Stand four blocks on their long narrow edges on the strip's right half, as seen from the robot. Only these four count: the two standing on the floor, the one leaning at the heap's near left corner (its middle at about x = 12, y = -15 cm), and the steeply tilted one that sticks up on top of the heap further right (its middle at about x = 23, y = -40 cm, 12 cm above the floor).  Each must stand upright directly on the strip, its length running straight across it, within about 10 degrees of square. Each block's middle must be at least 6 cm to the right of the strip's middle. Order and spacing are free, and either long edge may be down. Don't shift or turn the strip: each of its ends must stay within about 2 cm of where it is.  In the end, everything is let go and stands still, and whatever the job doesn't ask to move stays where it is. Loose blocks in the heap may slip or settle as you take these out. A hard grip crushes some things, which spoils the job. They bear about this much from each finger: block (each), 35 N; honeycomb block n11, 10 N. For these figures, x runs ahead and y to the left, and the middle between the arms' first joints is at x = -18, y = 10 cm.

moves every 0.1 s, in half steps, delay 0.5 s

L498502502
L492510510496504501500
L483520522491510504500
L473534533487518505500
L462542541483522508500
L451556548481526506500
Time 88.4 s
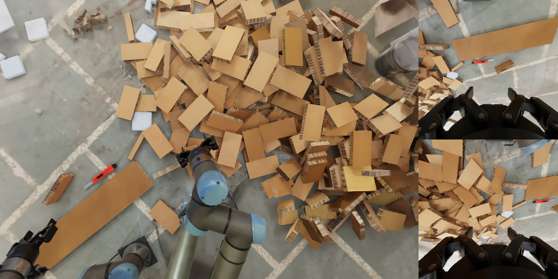C588 R486714255478589540413500451088 L346715177477589539411498454087

L442570552477530507500
L434584552475534506500
L427596549475538506500
L420608545474540504500
L414620538475542500500
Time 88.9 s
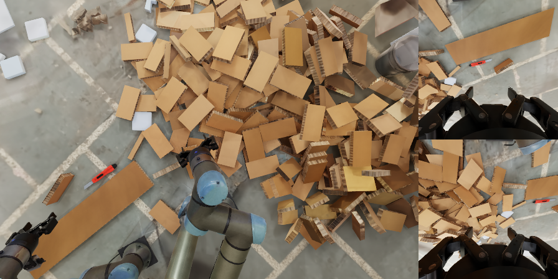C588 R486714255478589540413500451088 L340723184478592532406489467087

L412630528475542498500
L412636518476542495500
L414640509478542495500
L418640500480540492500
L424640491484538491500
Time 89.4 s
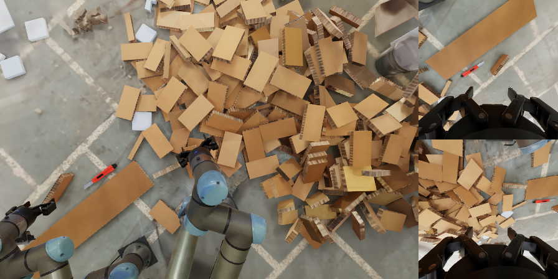C588 R486714255478589540413500451088 L325743194482596521402482495087

L432632483486534491500
L442622478490532490500
L452606478491528490500
L463588480494522491500
L472566484495516495500
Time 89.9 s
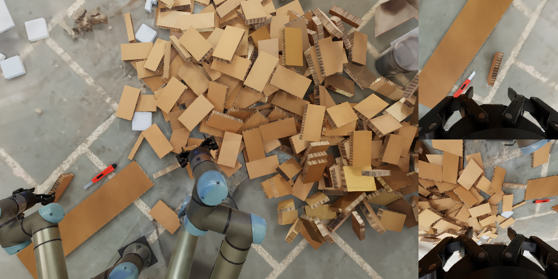C588 R486714255478589540413500451088 L306774197490599508405489530087

L483540489497510497500
L491518496
L496504499
hold
hold
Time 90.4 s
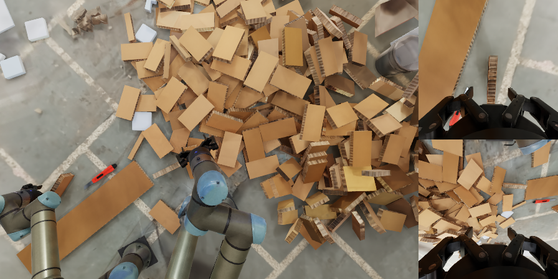C588 R486714255478589540413500451088 L294800192499600501414499552087

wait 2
L500512502500500500492
L499522504500500500492
L499532504500500500485
L499532504500500500493
L500532502500500500486
L502530502500500500492
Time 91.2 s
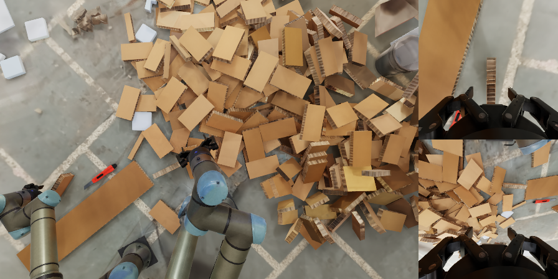C588 R486714255478589540413500451088 L293802191500600500415500553087

L502530502500500500485
L502530502500500500492
L502522500500500500486
L502514500500500500492
L502504500500500500460
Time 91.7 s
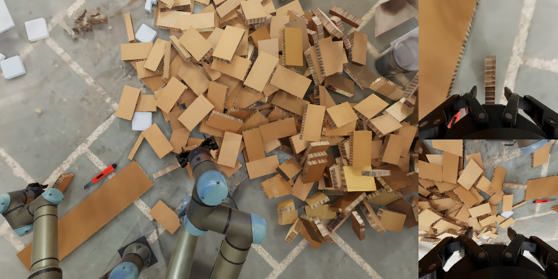C588 R486714255478589540413500451088 L292809192500600500415500553069

L502502500500500500461
L502500500500500500462
L502498500500500500475
L502474502500500500485
L502452502500500500485
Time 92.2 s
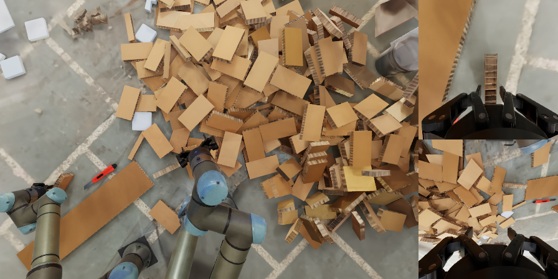C588 R486714255478589540413500451088 L293813192500600500415499553050

L500422502500500500485
L498408500
L498434502
L498470500
hold
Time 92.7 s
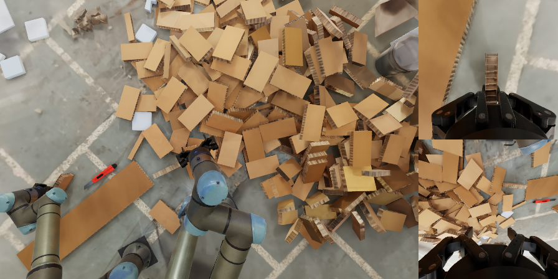C588 R486714255478589540413500451088 L293811192500600500415500553026

hold
L502500500
L510498500500494500490
L522496499500488500490
L537492500500482500490
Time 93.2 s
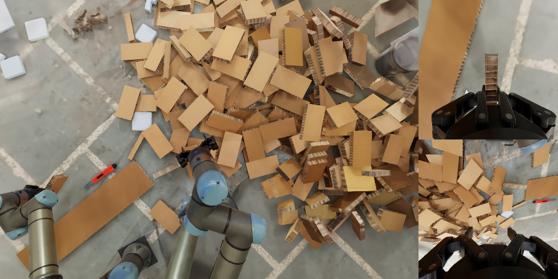C588 R486714255478589540413500451088 L293799192500600500415500553026

L547492498500478500490
L556492495500472500490
L566492493500468502490
L573492489500464502490
L577492486500460502490
L580494482500458500490
L581496479500456500490
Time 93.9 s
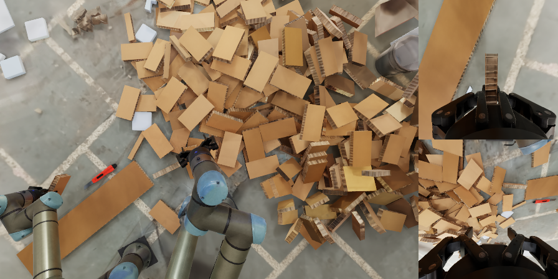C588 R486714255478589540413500451088 L301798191500600500409500541026

L584500475500454500490
L584502471500452500490
L581504467502454500490
L576506464502454500490
L574508463500454502490
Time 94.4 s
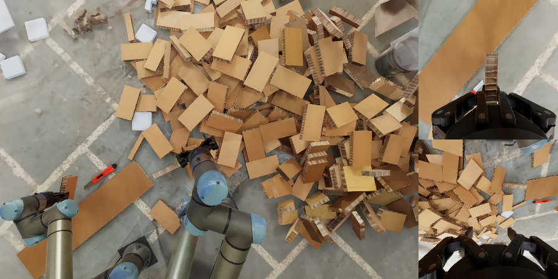C588 R486714255478589540413500451088 L318797187500600499401500511026

L569510462500456500490
L563512463500458500490
L555514463500462500490
L551514464500464500490
L542512468500468502490
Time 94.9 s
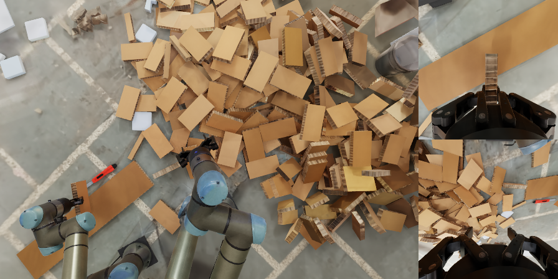C588 R486714255478589540413500451088 L335798181500600500403500478026

L535512472500472500490
L528510477500478500490
L518508481500484500490
L512504491502490500490
L505502497
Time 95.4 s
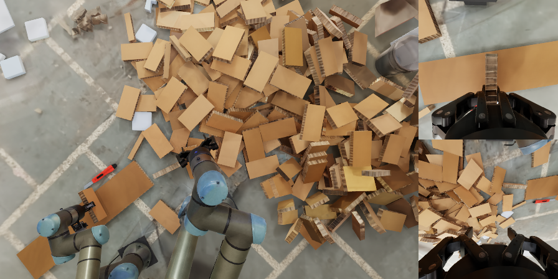C588 R486714255478589540413500451088 L349801171500600500416500446026

hold
hold
hold
hold
L500506500
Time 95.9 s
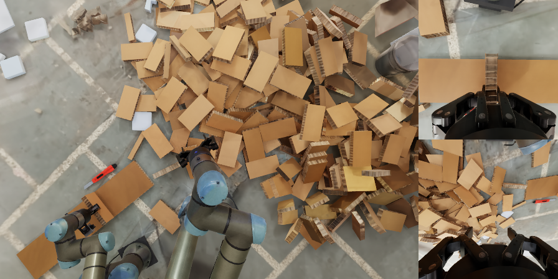C588 R486714255478589540413500451088 L353803168500600500423500437026

L500512500
L500518500
L500518500
L500514500
L500508498
L500504498498500500525
L500502498498500500525
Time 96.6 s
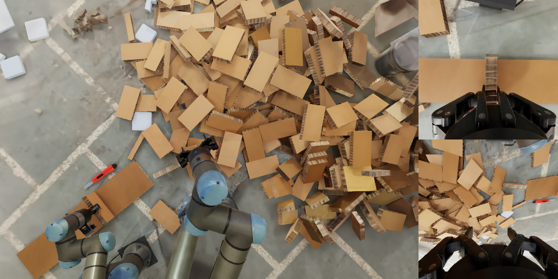C588 R486714255478589540413500451088 L353804168500600500423500437026

L500492500498502500537
L500482502500502500528
L500452502500502500526
L500432502500500500513
L493402495500500500522
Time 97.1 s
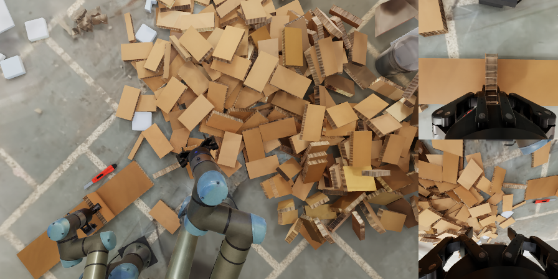C588 R486714255478589540413500451088 L353806168500600500423500437031

L485394489500500500512
L463394472502500502513
L448406461
L433416448
L431418448
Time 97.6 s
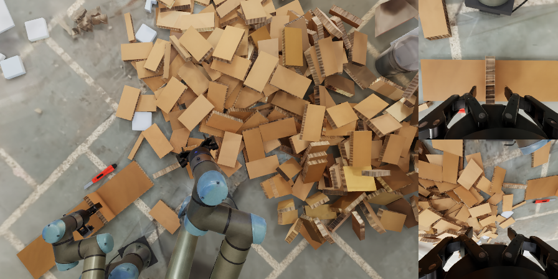C588 R486714255478589540413500451088 L353795167500600499422499437074

L428420445
L430420446
L430420444
L430422446
L430422444
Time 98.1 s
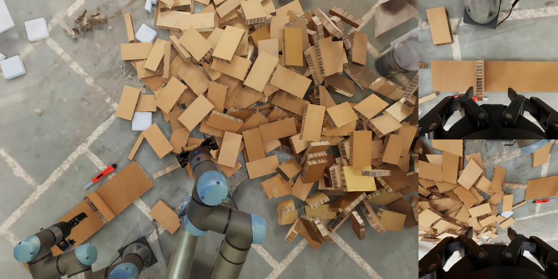C588 R486714255478589540413500451088 L342774159499600500422500437087

L430422444
L437428449
L443436456
L468464475
L485486489
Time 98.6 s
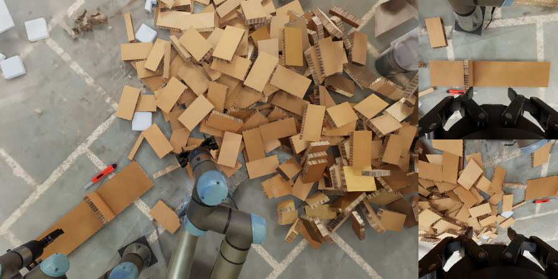C588 R486714255478589540413500451088 L326756146499600500422500437087

hold
hold
hold
hold
R495512503500494498500
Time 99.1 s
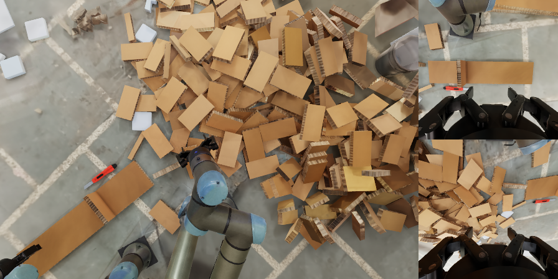C588 R486714255478589541413500451088 L315744138499600500422500437087

R481544508496480493500
R458594514493458485500
R430644510488436476500
R405684497487418470500
R387712471486404466500
R381730439488396466500
R386730405488392466500
R402720379488394466500
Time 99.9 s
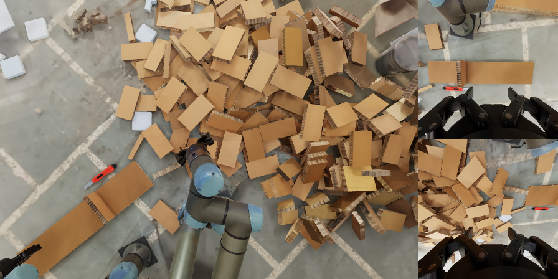C588 R479727257477592532426505433088 L315745138499600500422500437087

R425694368489400470500
R450662372492414473500
R474620393494432481500
R488576429497458486500
R497534468499480494500
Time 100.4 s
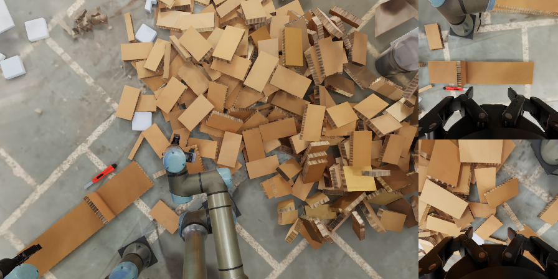C588 R457772245485598510490508401088 L315745138499600500422500437087

R498508492
hold
hold
hold
hold
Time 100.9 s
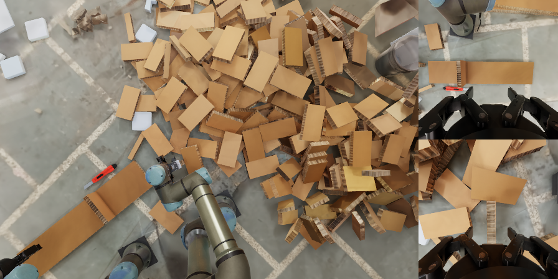C588 R447802221500600500545500411088 L315745138499600500422500437087

R490504494
R483510488
R483510488
R493514495500500500492
R500520498500500500492
R500528500500500500485
R500530500500500500493
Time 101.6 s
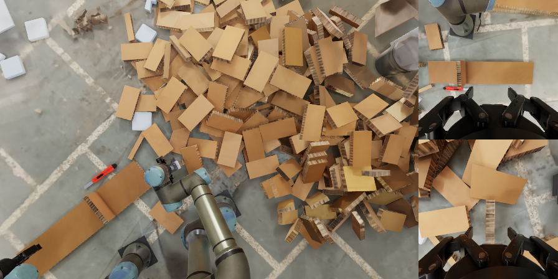C588 R447802220500600500545500411088 L315745138499600500422500437087

R500528500500500500486
R502528498498500500492
R502528498498500500485
R502530498500500500492
R502522500500500500486
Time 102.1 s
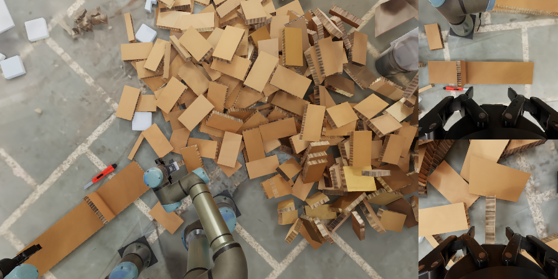C588 R445807220500600500546500411073 L315745138499600500422500437087

R502512500500500500492
R500504500500500500460
R500502498500500500461
R500500498500502498462
R502498498498502498475
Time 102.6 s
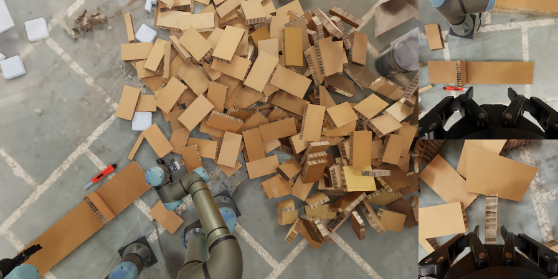C588 R445812219500600500546500411058 L315745138499600500422500437087

R498476498500500500486
R493454497500500500486
R489422496502500502486
R487410495
R491436498
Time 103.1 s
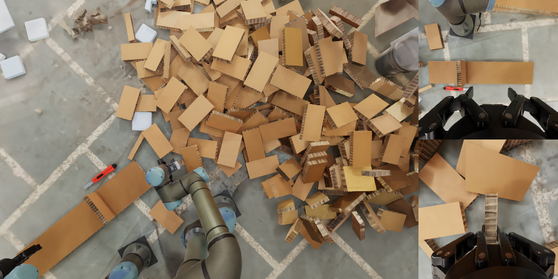C588 R445813219500600500545500411027 L315745138499600500422500437087

R494472499
hold
hold
R498500500
R492500500500502500490
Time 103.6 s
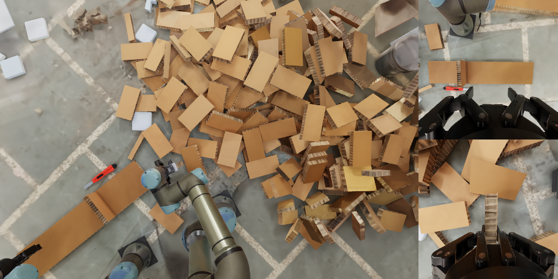C588 R444800218500600500545500411027 L315745138499600500422500437087

R485498499500508500490
R476496501500512500490
R469494501500518500490
R461494499500520500490
R454494496500524500490
R448494496500528500490
R443494495498532498490
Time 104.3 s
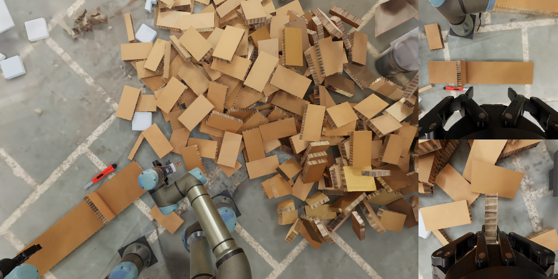C588 R441798218500600500541500409027 L315745138499600500422500437087

R437494492498534498490
R431496487500534500490
R426498482500536500490
R423498479500538500490
R420500475500540500490
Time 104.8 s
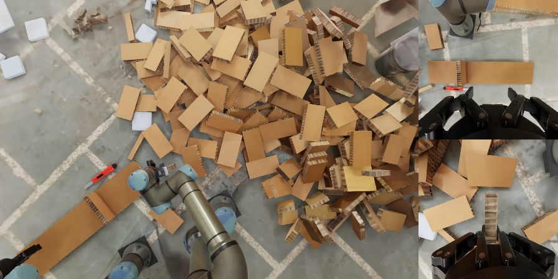C588 R431797217500600500523500403027 L315745138499600500422500437087

R417502470500540500490
R416504466500542500490
R415504462500542500490
R418506455500542500490
R419508451500540500490
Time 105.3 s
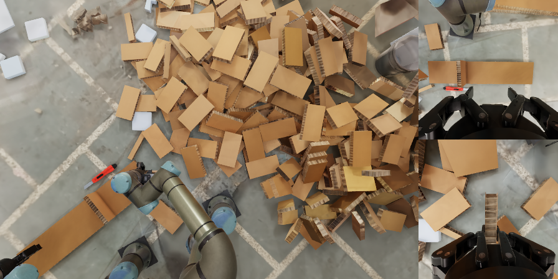C588 R416796214500600499497499400027 L315745138499600500422500437087

R422510448500538498490
R424512446500538498490
R428512447500536500490
R434512445500536500490
R440512446500532500490
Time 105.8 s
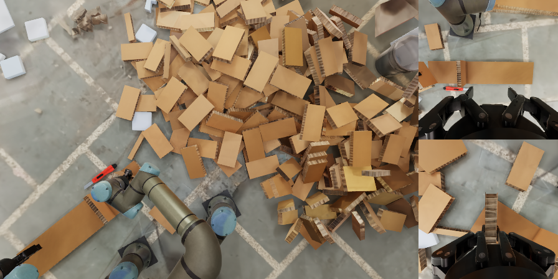C588 R397797205500600500465499406027 L315745138499600500422500437087

R445514447500530500490
R452514450502526500490
R457512455502524500490
R464510461500520500490
R472508469500516500490
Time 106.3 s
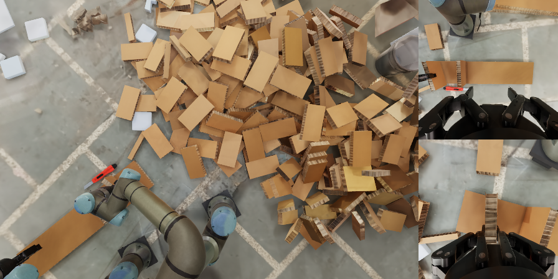C588 R379799192500600499437499422027 L315745138499600500422500437087

R480506476500512500490
R486504485500508500490
R495504495
R498502498
hold
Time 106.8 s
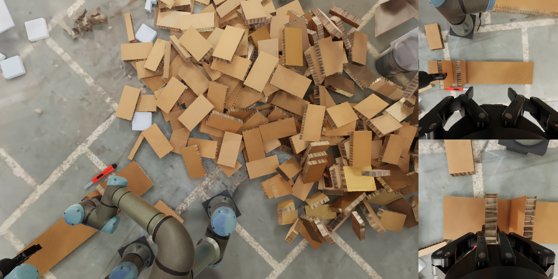C588 R370802182500600500425500434027 L315745138499600500422500437087

hold
hold
R500506500
R500512500
R500518500
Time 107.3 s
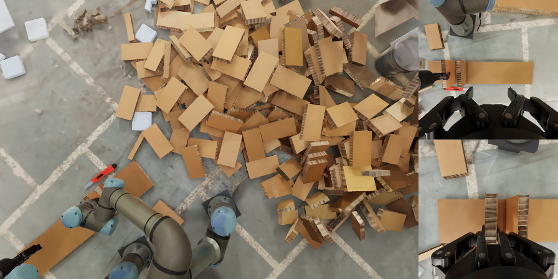C588 R369803180500600500422500437027 L315745138499600500422500437087

R502518500
R502514500
R502510500
R502504500500500500526
R502502500500500500526
R502492500500500500538
R500482500500500500528
R500454500500500500527
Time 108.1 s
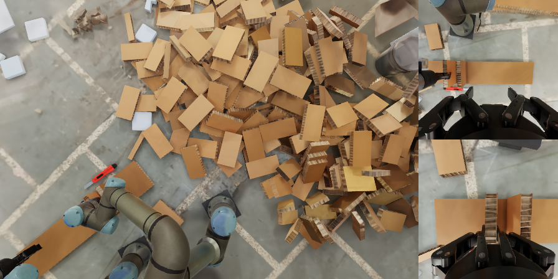C588 R368805180500600500422500437027 L315745138499600500422500437087

R498432500500500500514
R498414500500500500524
R500414500500500500513
R500444500500500500512
R500474500
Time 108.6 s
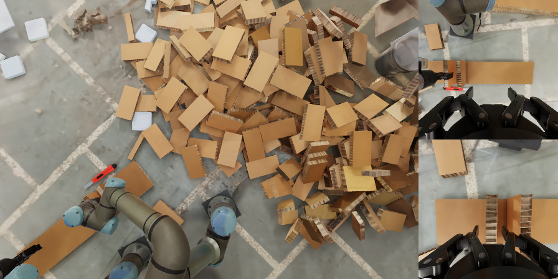C588 R369803180500600500422500437065 L315745138499600500422500437087

hold
hold
hold
R506498507
R519500529
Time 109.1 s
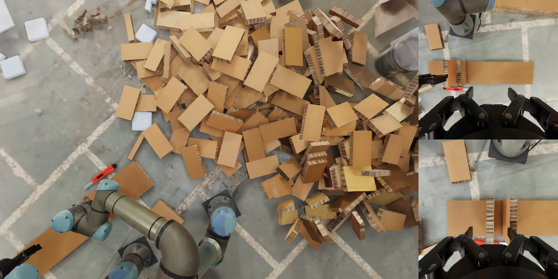C588 R369789180500600500422500437088 L315745138499600500422500437087

R539502561498502498500
R562504592495502497500
R588504615493504495500
R613506628490504494500
R636508635488506494500
R656510635487506495500
R675512626487508497500
R689514611484508500500
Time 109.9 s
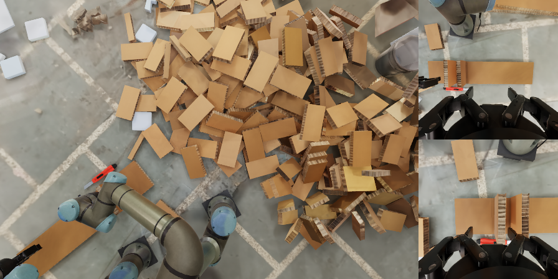C588 R378790195502600497422500438088 L315745138499600500422500437087

R699518590482510502500
R702522567481510506500
R699524543483510508500
R689526518484510512500
R676526497485512514500
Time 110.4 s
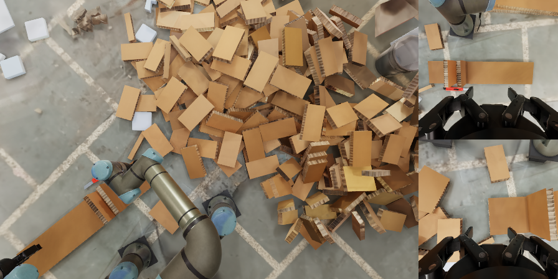C588 R414792224505599487418496443088 L315745138499600500422500437087

R657528478486512518500
R638530464488512519500
R615530455492510520500
R594530452494512520500
R573528451496510519500
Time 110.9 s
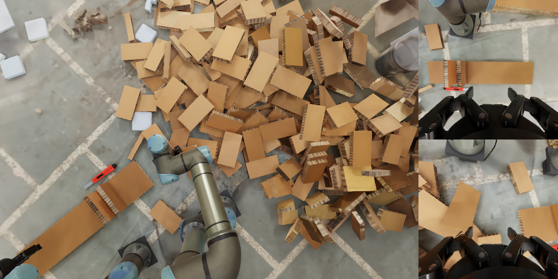C588 R458798233496596473415483451088 L315745138499600500422500437087

R555526455498510517500
R540522460499508515500
R528520469501508512500
R519516475500506510500
R511510483501502506500
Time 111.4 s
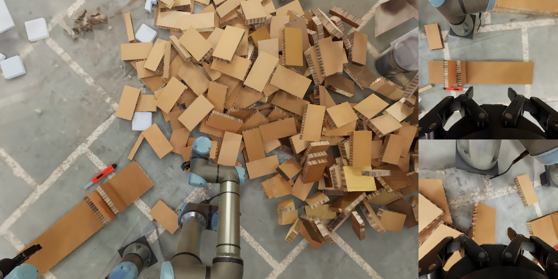C588 R483804224479592468414467460088 L315745138499600500422500437087

R505504493
hold
hold
hold
hold
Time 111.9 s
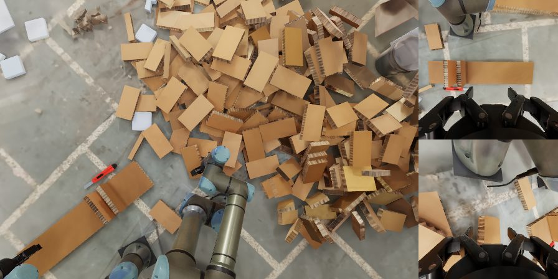C588 R490808217469590469416459465088 L315745138499600500422500437087

R501510496503502505500
R500522492509506510500
R500530490512506516492
R500530490514506515492
R498528492509504514489
R496526493509504510500
R492524494503502505492
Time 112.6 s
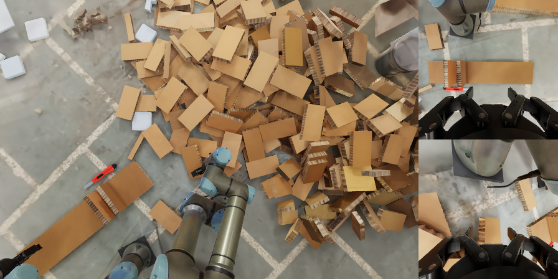C588 R490809216467590470417458464088 L315745138499600500422500437087

R490524492502502502495
R488524494500500500492
R487526495
R491518496500500500493
R493510495
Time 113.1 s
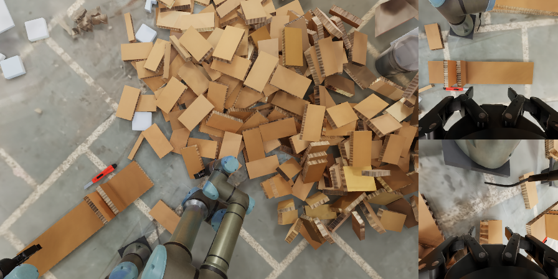C588 R489816214457588479420452464077 L315745138499600500422500437087

R498502498500500500460
R498500498500500500460
R495488495500500500460
R490476494500500500464
R483468488500500500465
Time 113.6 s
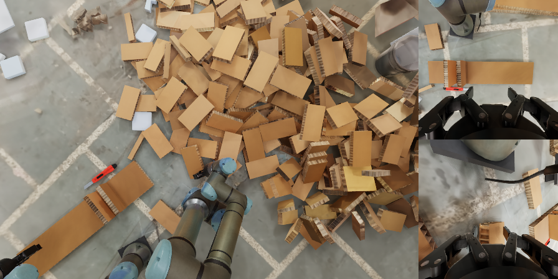C588 R487821213457588480420453464065 L315745138499600500422500437087

R476466487500500500468
R472470484500500500473
R470472486500500500476
R472456496500500500481
R475434508502498500485
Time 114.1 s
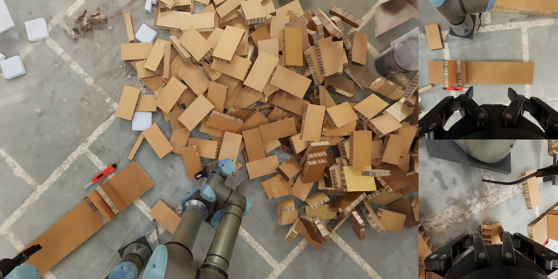C588 R486818212457588479420452464040 L315745138499600500422500437087

R460418523505496493486
R444420531508492488486
R432428536509490484490
R434436536511490485490
R458462522506494490490
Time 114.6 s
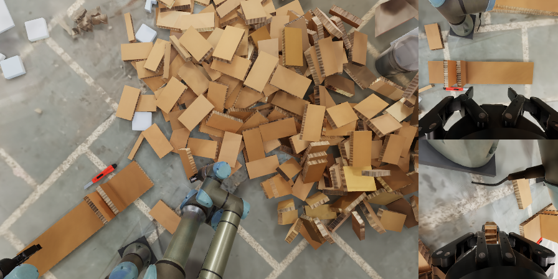C588 R480808210457588479420452464027 L315745138499600500422500437087

R482484510
hold
hold
hold
hold
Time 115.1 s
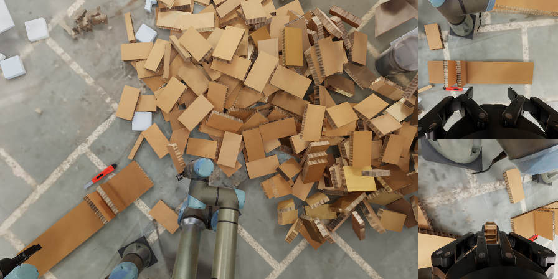C588 R467793217467593483418464456027 L315745138499600500422500437087

R498500500
R489496498497498497490
R477492499496496493490
R461486499493492489490
R446486498491492486490
R431486493490490484490
R415490489491490479490
R399494482495486479490
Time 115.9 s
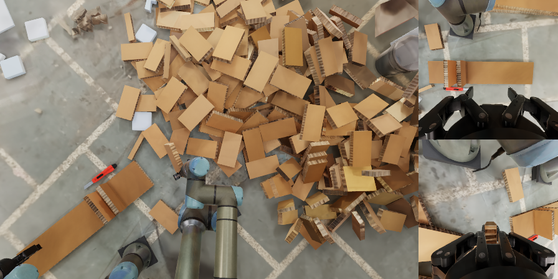C588 R466793217469593482418464456027 L315745138499600500422500437087

R385502473496486474490
R374510459499486476490
R364518443502488475490
R360524427505488476490
R363530412509488477490
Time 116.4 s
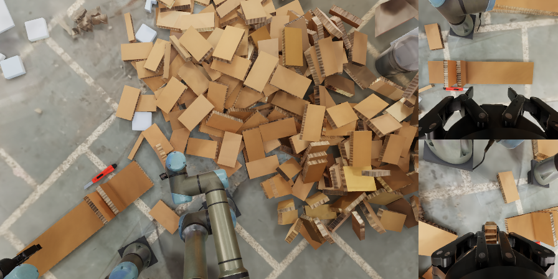C588 R449789215484595473417473451027 L315745138499600500422500437087

R373534404510488481490
R386536397511490485490
R403536399509492488490
R421534407510492490490
R444528425508494492490
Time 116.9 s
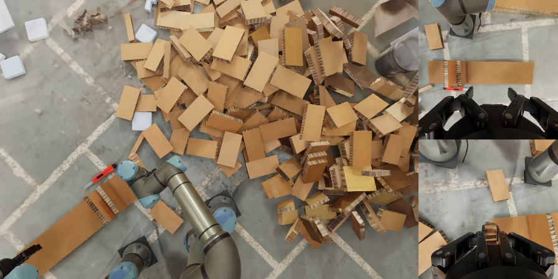C588 R419793202505597475419490443027 L315745138499600500422500437087

R467518452505496497490
R485508479
R497502495
hold
hold
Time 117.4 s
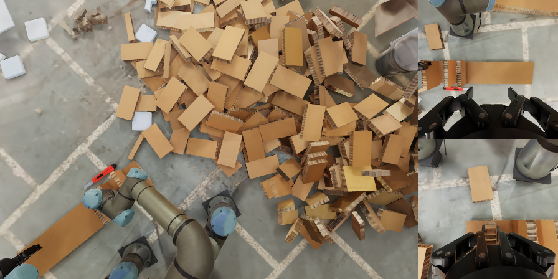C588 R398801181517597483423502437027 L315745138499600500422500437087

hold
R500506500
R500514500
R500520500
R500520500
R500514500
R500510500
R502504500502500500526
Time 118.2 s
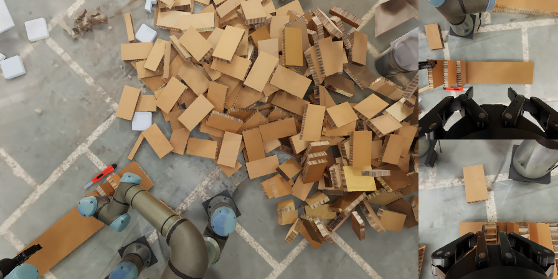C588 R396802179517597484423503436027 L315745138499600500422500437087

R500502500502500500526
R502492500500500500538
R500482500500500500528
R500454500500500500527
R498434500500500500513
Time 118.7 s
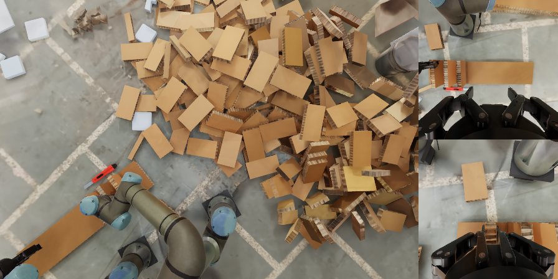C588 R396806179517597484423503436027 L315745138499600500422500437087

R498416500500500500523
R498416500500500500512
R498444502502500502512
R500474500
hold
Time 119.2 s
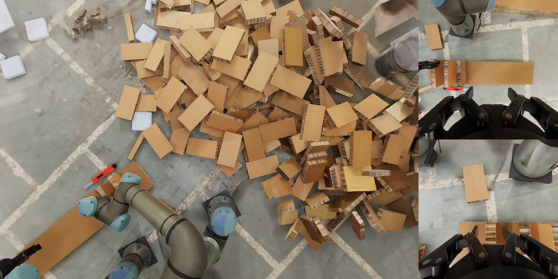C588 R396799178517597485423504436076 L315745138499600500422500437087

hold
hold
hold
R501500504
R501500514498498500500
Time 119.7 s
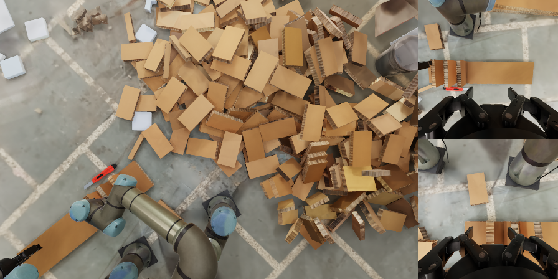C588 R396789179517597485423503436088 L315745138499600500422500437087

R503498530496496501500
R507498548494494501500
R508498564494494501500
R512498579492492502500
R517496593490490502500
R524496605489488505500
R532496614489486505500
R540494622487486507500
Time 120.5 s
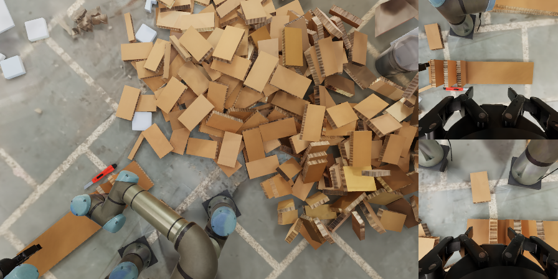C588 R397788186516597483425501434088 L315745138499600500422500437087

R548494629485484507500
R559494634486484509500
R571494638486482511500
R581492637487484515500
R591492637486482518500
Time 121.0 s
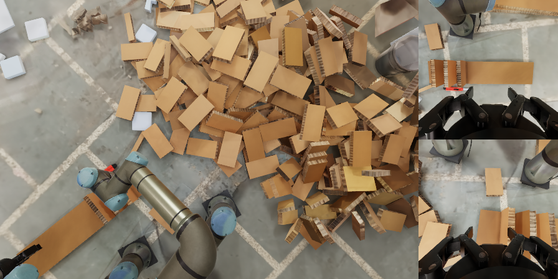C588 R403787209515596477432493427088 L315745138499600500422500437087

R600492633486482518500
R611492628488482519500
R620490622488484521500
R629490614491484523500
R633490605491484523500
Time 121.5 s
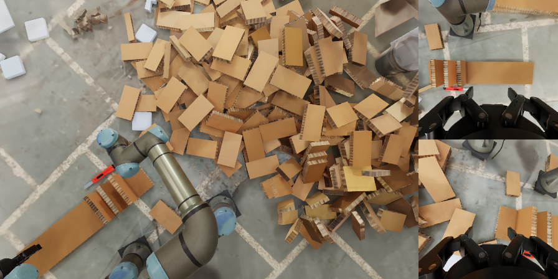C588 R417785237510594469442480421088 L315745138499600500422500437087

R636492594493484524500
R640490585494484526500
R640490575498486525500
R640490564500486525500
R635492553501488522500
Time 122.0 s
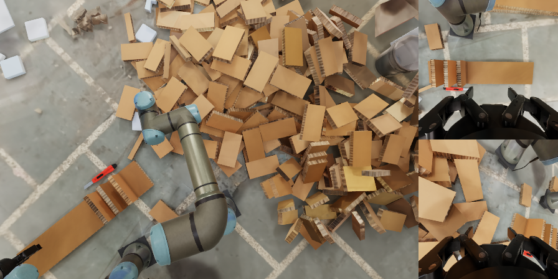C588 R447782267499592461460464416088 L315745138499600500422500437087

R632492546501488522500
R623494535501490522500
R613494527503490522500
R603494520504492519500
R592494516504494516500
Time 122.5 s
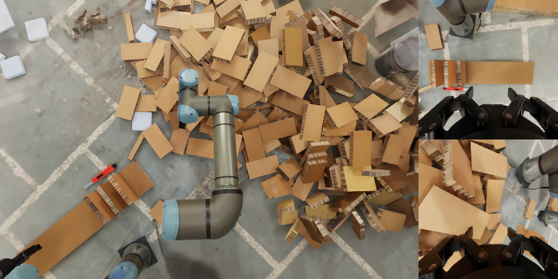C588 R478780283486590458478456413088 L315745138499600500422500437087

R578496511503494514500
R563498508502496510500
R544498504504496507500
R528500504
R513500501
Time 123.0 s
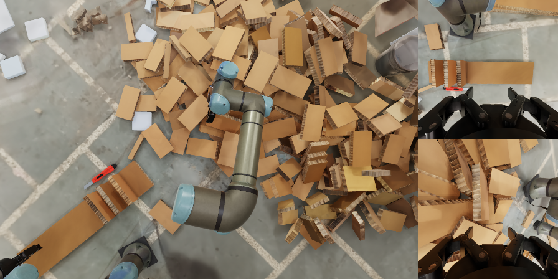C588 R501778288476588459490455411088 L315745138499600500422500437087

R504500501
hold
hold
hold
R499512504497500503492
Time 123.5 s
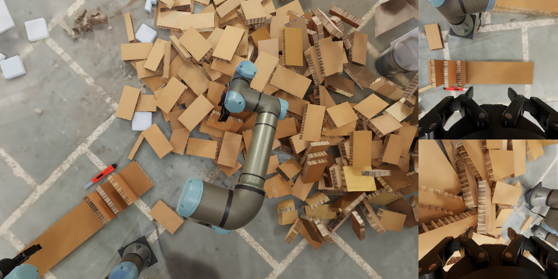C588 R513778290472587460495457410088 L315745138499600500422500437087

R495524507495500505492
R494528508495500505492
R492528508497500505491
R492528510495500505492
R492528510495498505492
R492526500497498503492
R490526492500500500492
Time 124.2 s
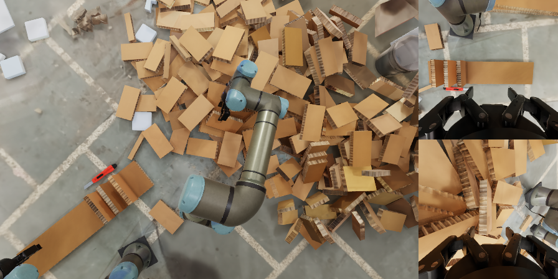C588 R512780290470586458496455411080 L315745138499600500422500437087

R487528487500500500484
R487526487500500500491
R490516490500500500483
R494510493500500500491
R498502498500500500460
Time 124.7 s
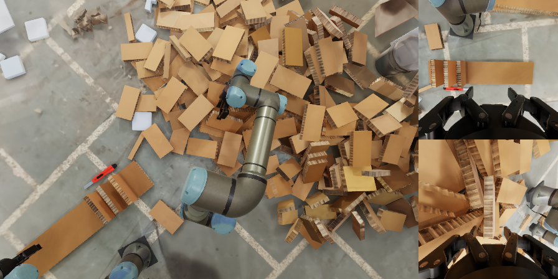C588 R511787291468584455498452412064 L315745138499600500422500437087

R498500498500500500466
R500498500500500500467
R500496500500500500483
R504478507502500500483
R509460514502500500483
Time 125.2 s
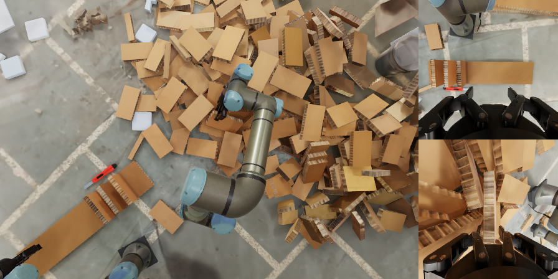C588 R509790289468583455498452412046 L315745138499600500422500437087

R503428503503506497490
R493410485505512493485
R474404457508520488486
R464412441509522486486
R458422434509522486490
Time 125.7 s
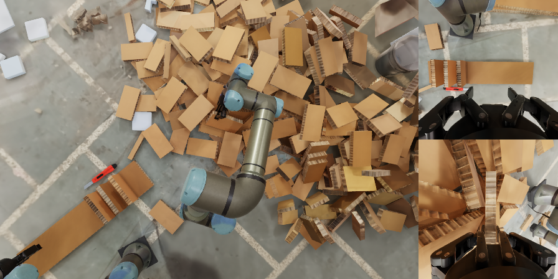C588 R510788290468584455498452412028 L315745138499600500422500437087

R461426439509520486490
R475456465506512490490
R488482484503506495490
hold
hold
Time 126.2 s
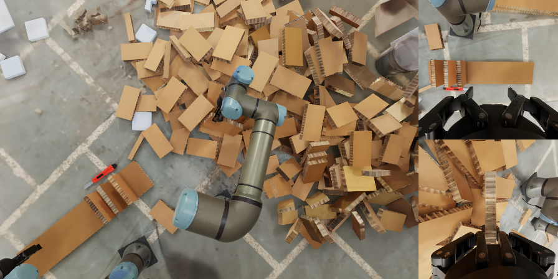C588 R506770283469588463484457411027 L315745138499600500422500437087

hold
hold
R496502499
R486504501500502498490
R472510502499502494490
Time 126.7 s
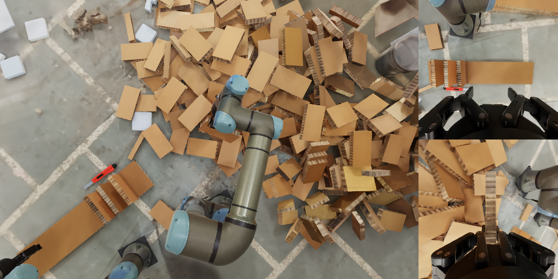C588 R502762277472590468475461411027 L315745138499600500422500437087

R454516504496504491490
R439524502495506489490
R424528501494508485490
R411530498496508482490
R398534495497510480490
R387538489499512480490
R377542481499512478490
R371544472501512477490
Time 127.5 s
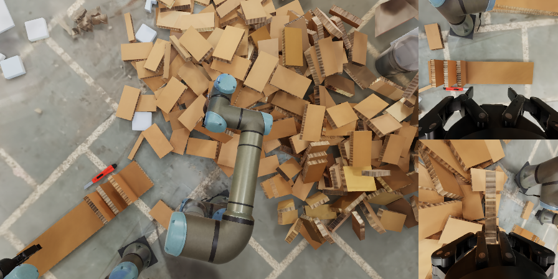C588 R493766278476591467470461413027 L315745138499600500422500437087

R364546463503514477490
R360548454505516476490
R358548442505516478490
R357548432508516480490
R361546423510516481490
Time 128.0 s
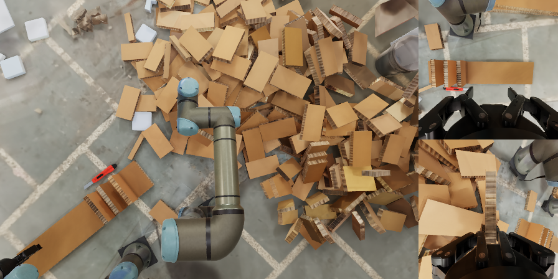C588 R468774275488594467457465416027 L315745138499600500422500437087

R366546416512518481490
R374546408513518485490
R381544402513518487490
R390542398514516489490
R401538398514514491490
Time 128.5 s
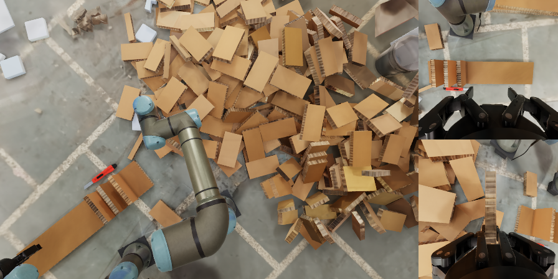C588 R437784263501596472442478421027 L315745138499600500422500437087

R411536399513514493490
R423532407511512495490
R435528414509512496490
R448524424509510496490
R461520437508508498490
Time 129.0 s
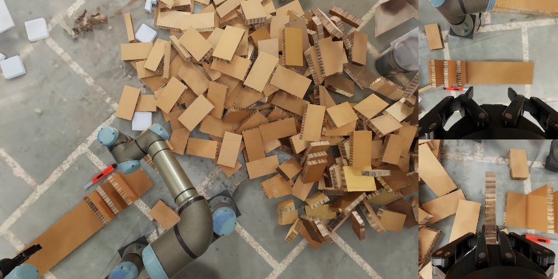C588 R407795240509598483430494429027 L315745138499600500422500437087

R473516453506506499490
R485510471
R493504487
hold
hold
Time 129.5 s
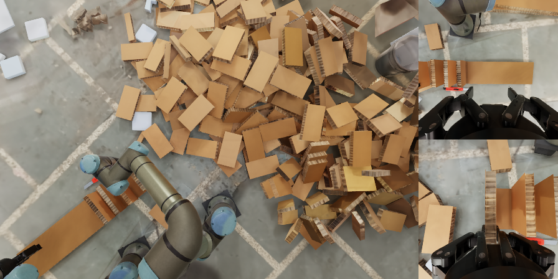C588 R392801221511599490424502436027 L315745138499600500422500437087

hold
hold
R500506500
R500514500
R500518500
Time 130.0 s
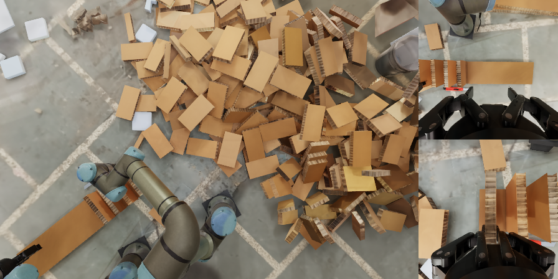C588 R390802217511599491423503437027 L315745138499600500422500437087

R500520500
R500514500
R500510500
R502502500500500500526
R502502500500500500526
R502492500500500500538
R500482500500500500528
R500454500500500500522
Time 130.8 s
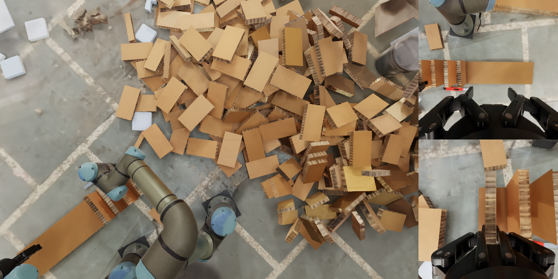C588 R390805218511599491423503437027 L315745138499600500422500437087

R498432500500500500509
R498402500500500500516
R500390500500500500510
R500392500500500502517
R500406500500500502508
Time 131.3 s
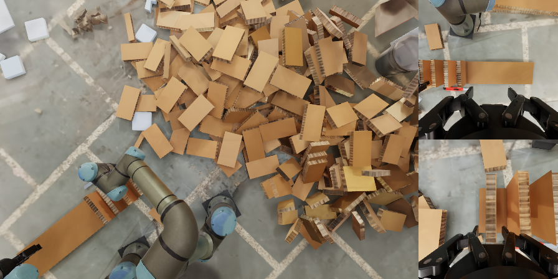C588 R390803217511599491423503437064 L315745138499600500422500437087

R498444500500500502507
R498472500
hold
hold
hold
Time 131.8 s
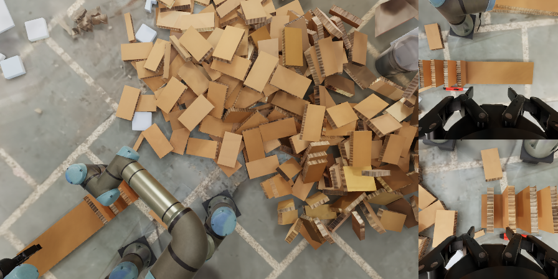C588 R390783217511599491423503437084 L315745138499600500422500437087

hold
hold
hold
hold
hold
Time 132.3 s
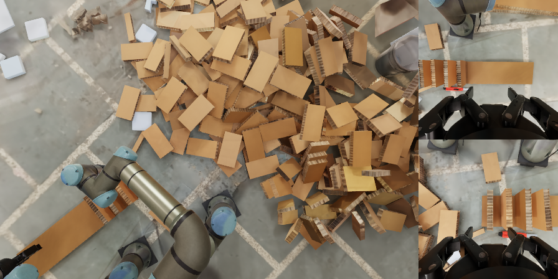C588 R390778217511599491423503437088 L315745138499600500422500437087

hold
hold
hold
hold
hold
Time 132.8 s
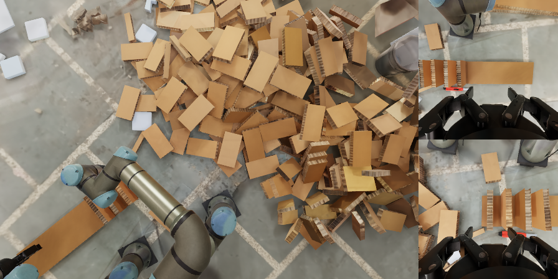C588 R390778217511599491423503437088 L315745138499600500422500437087

done
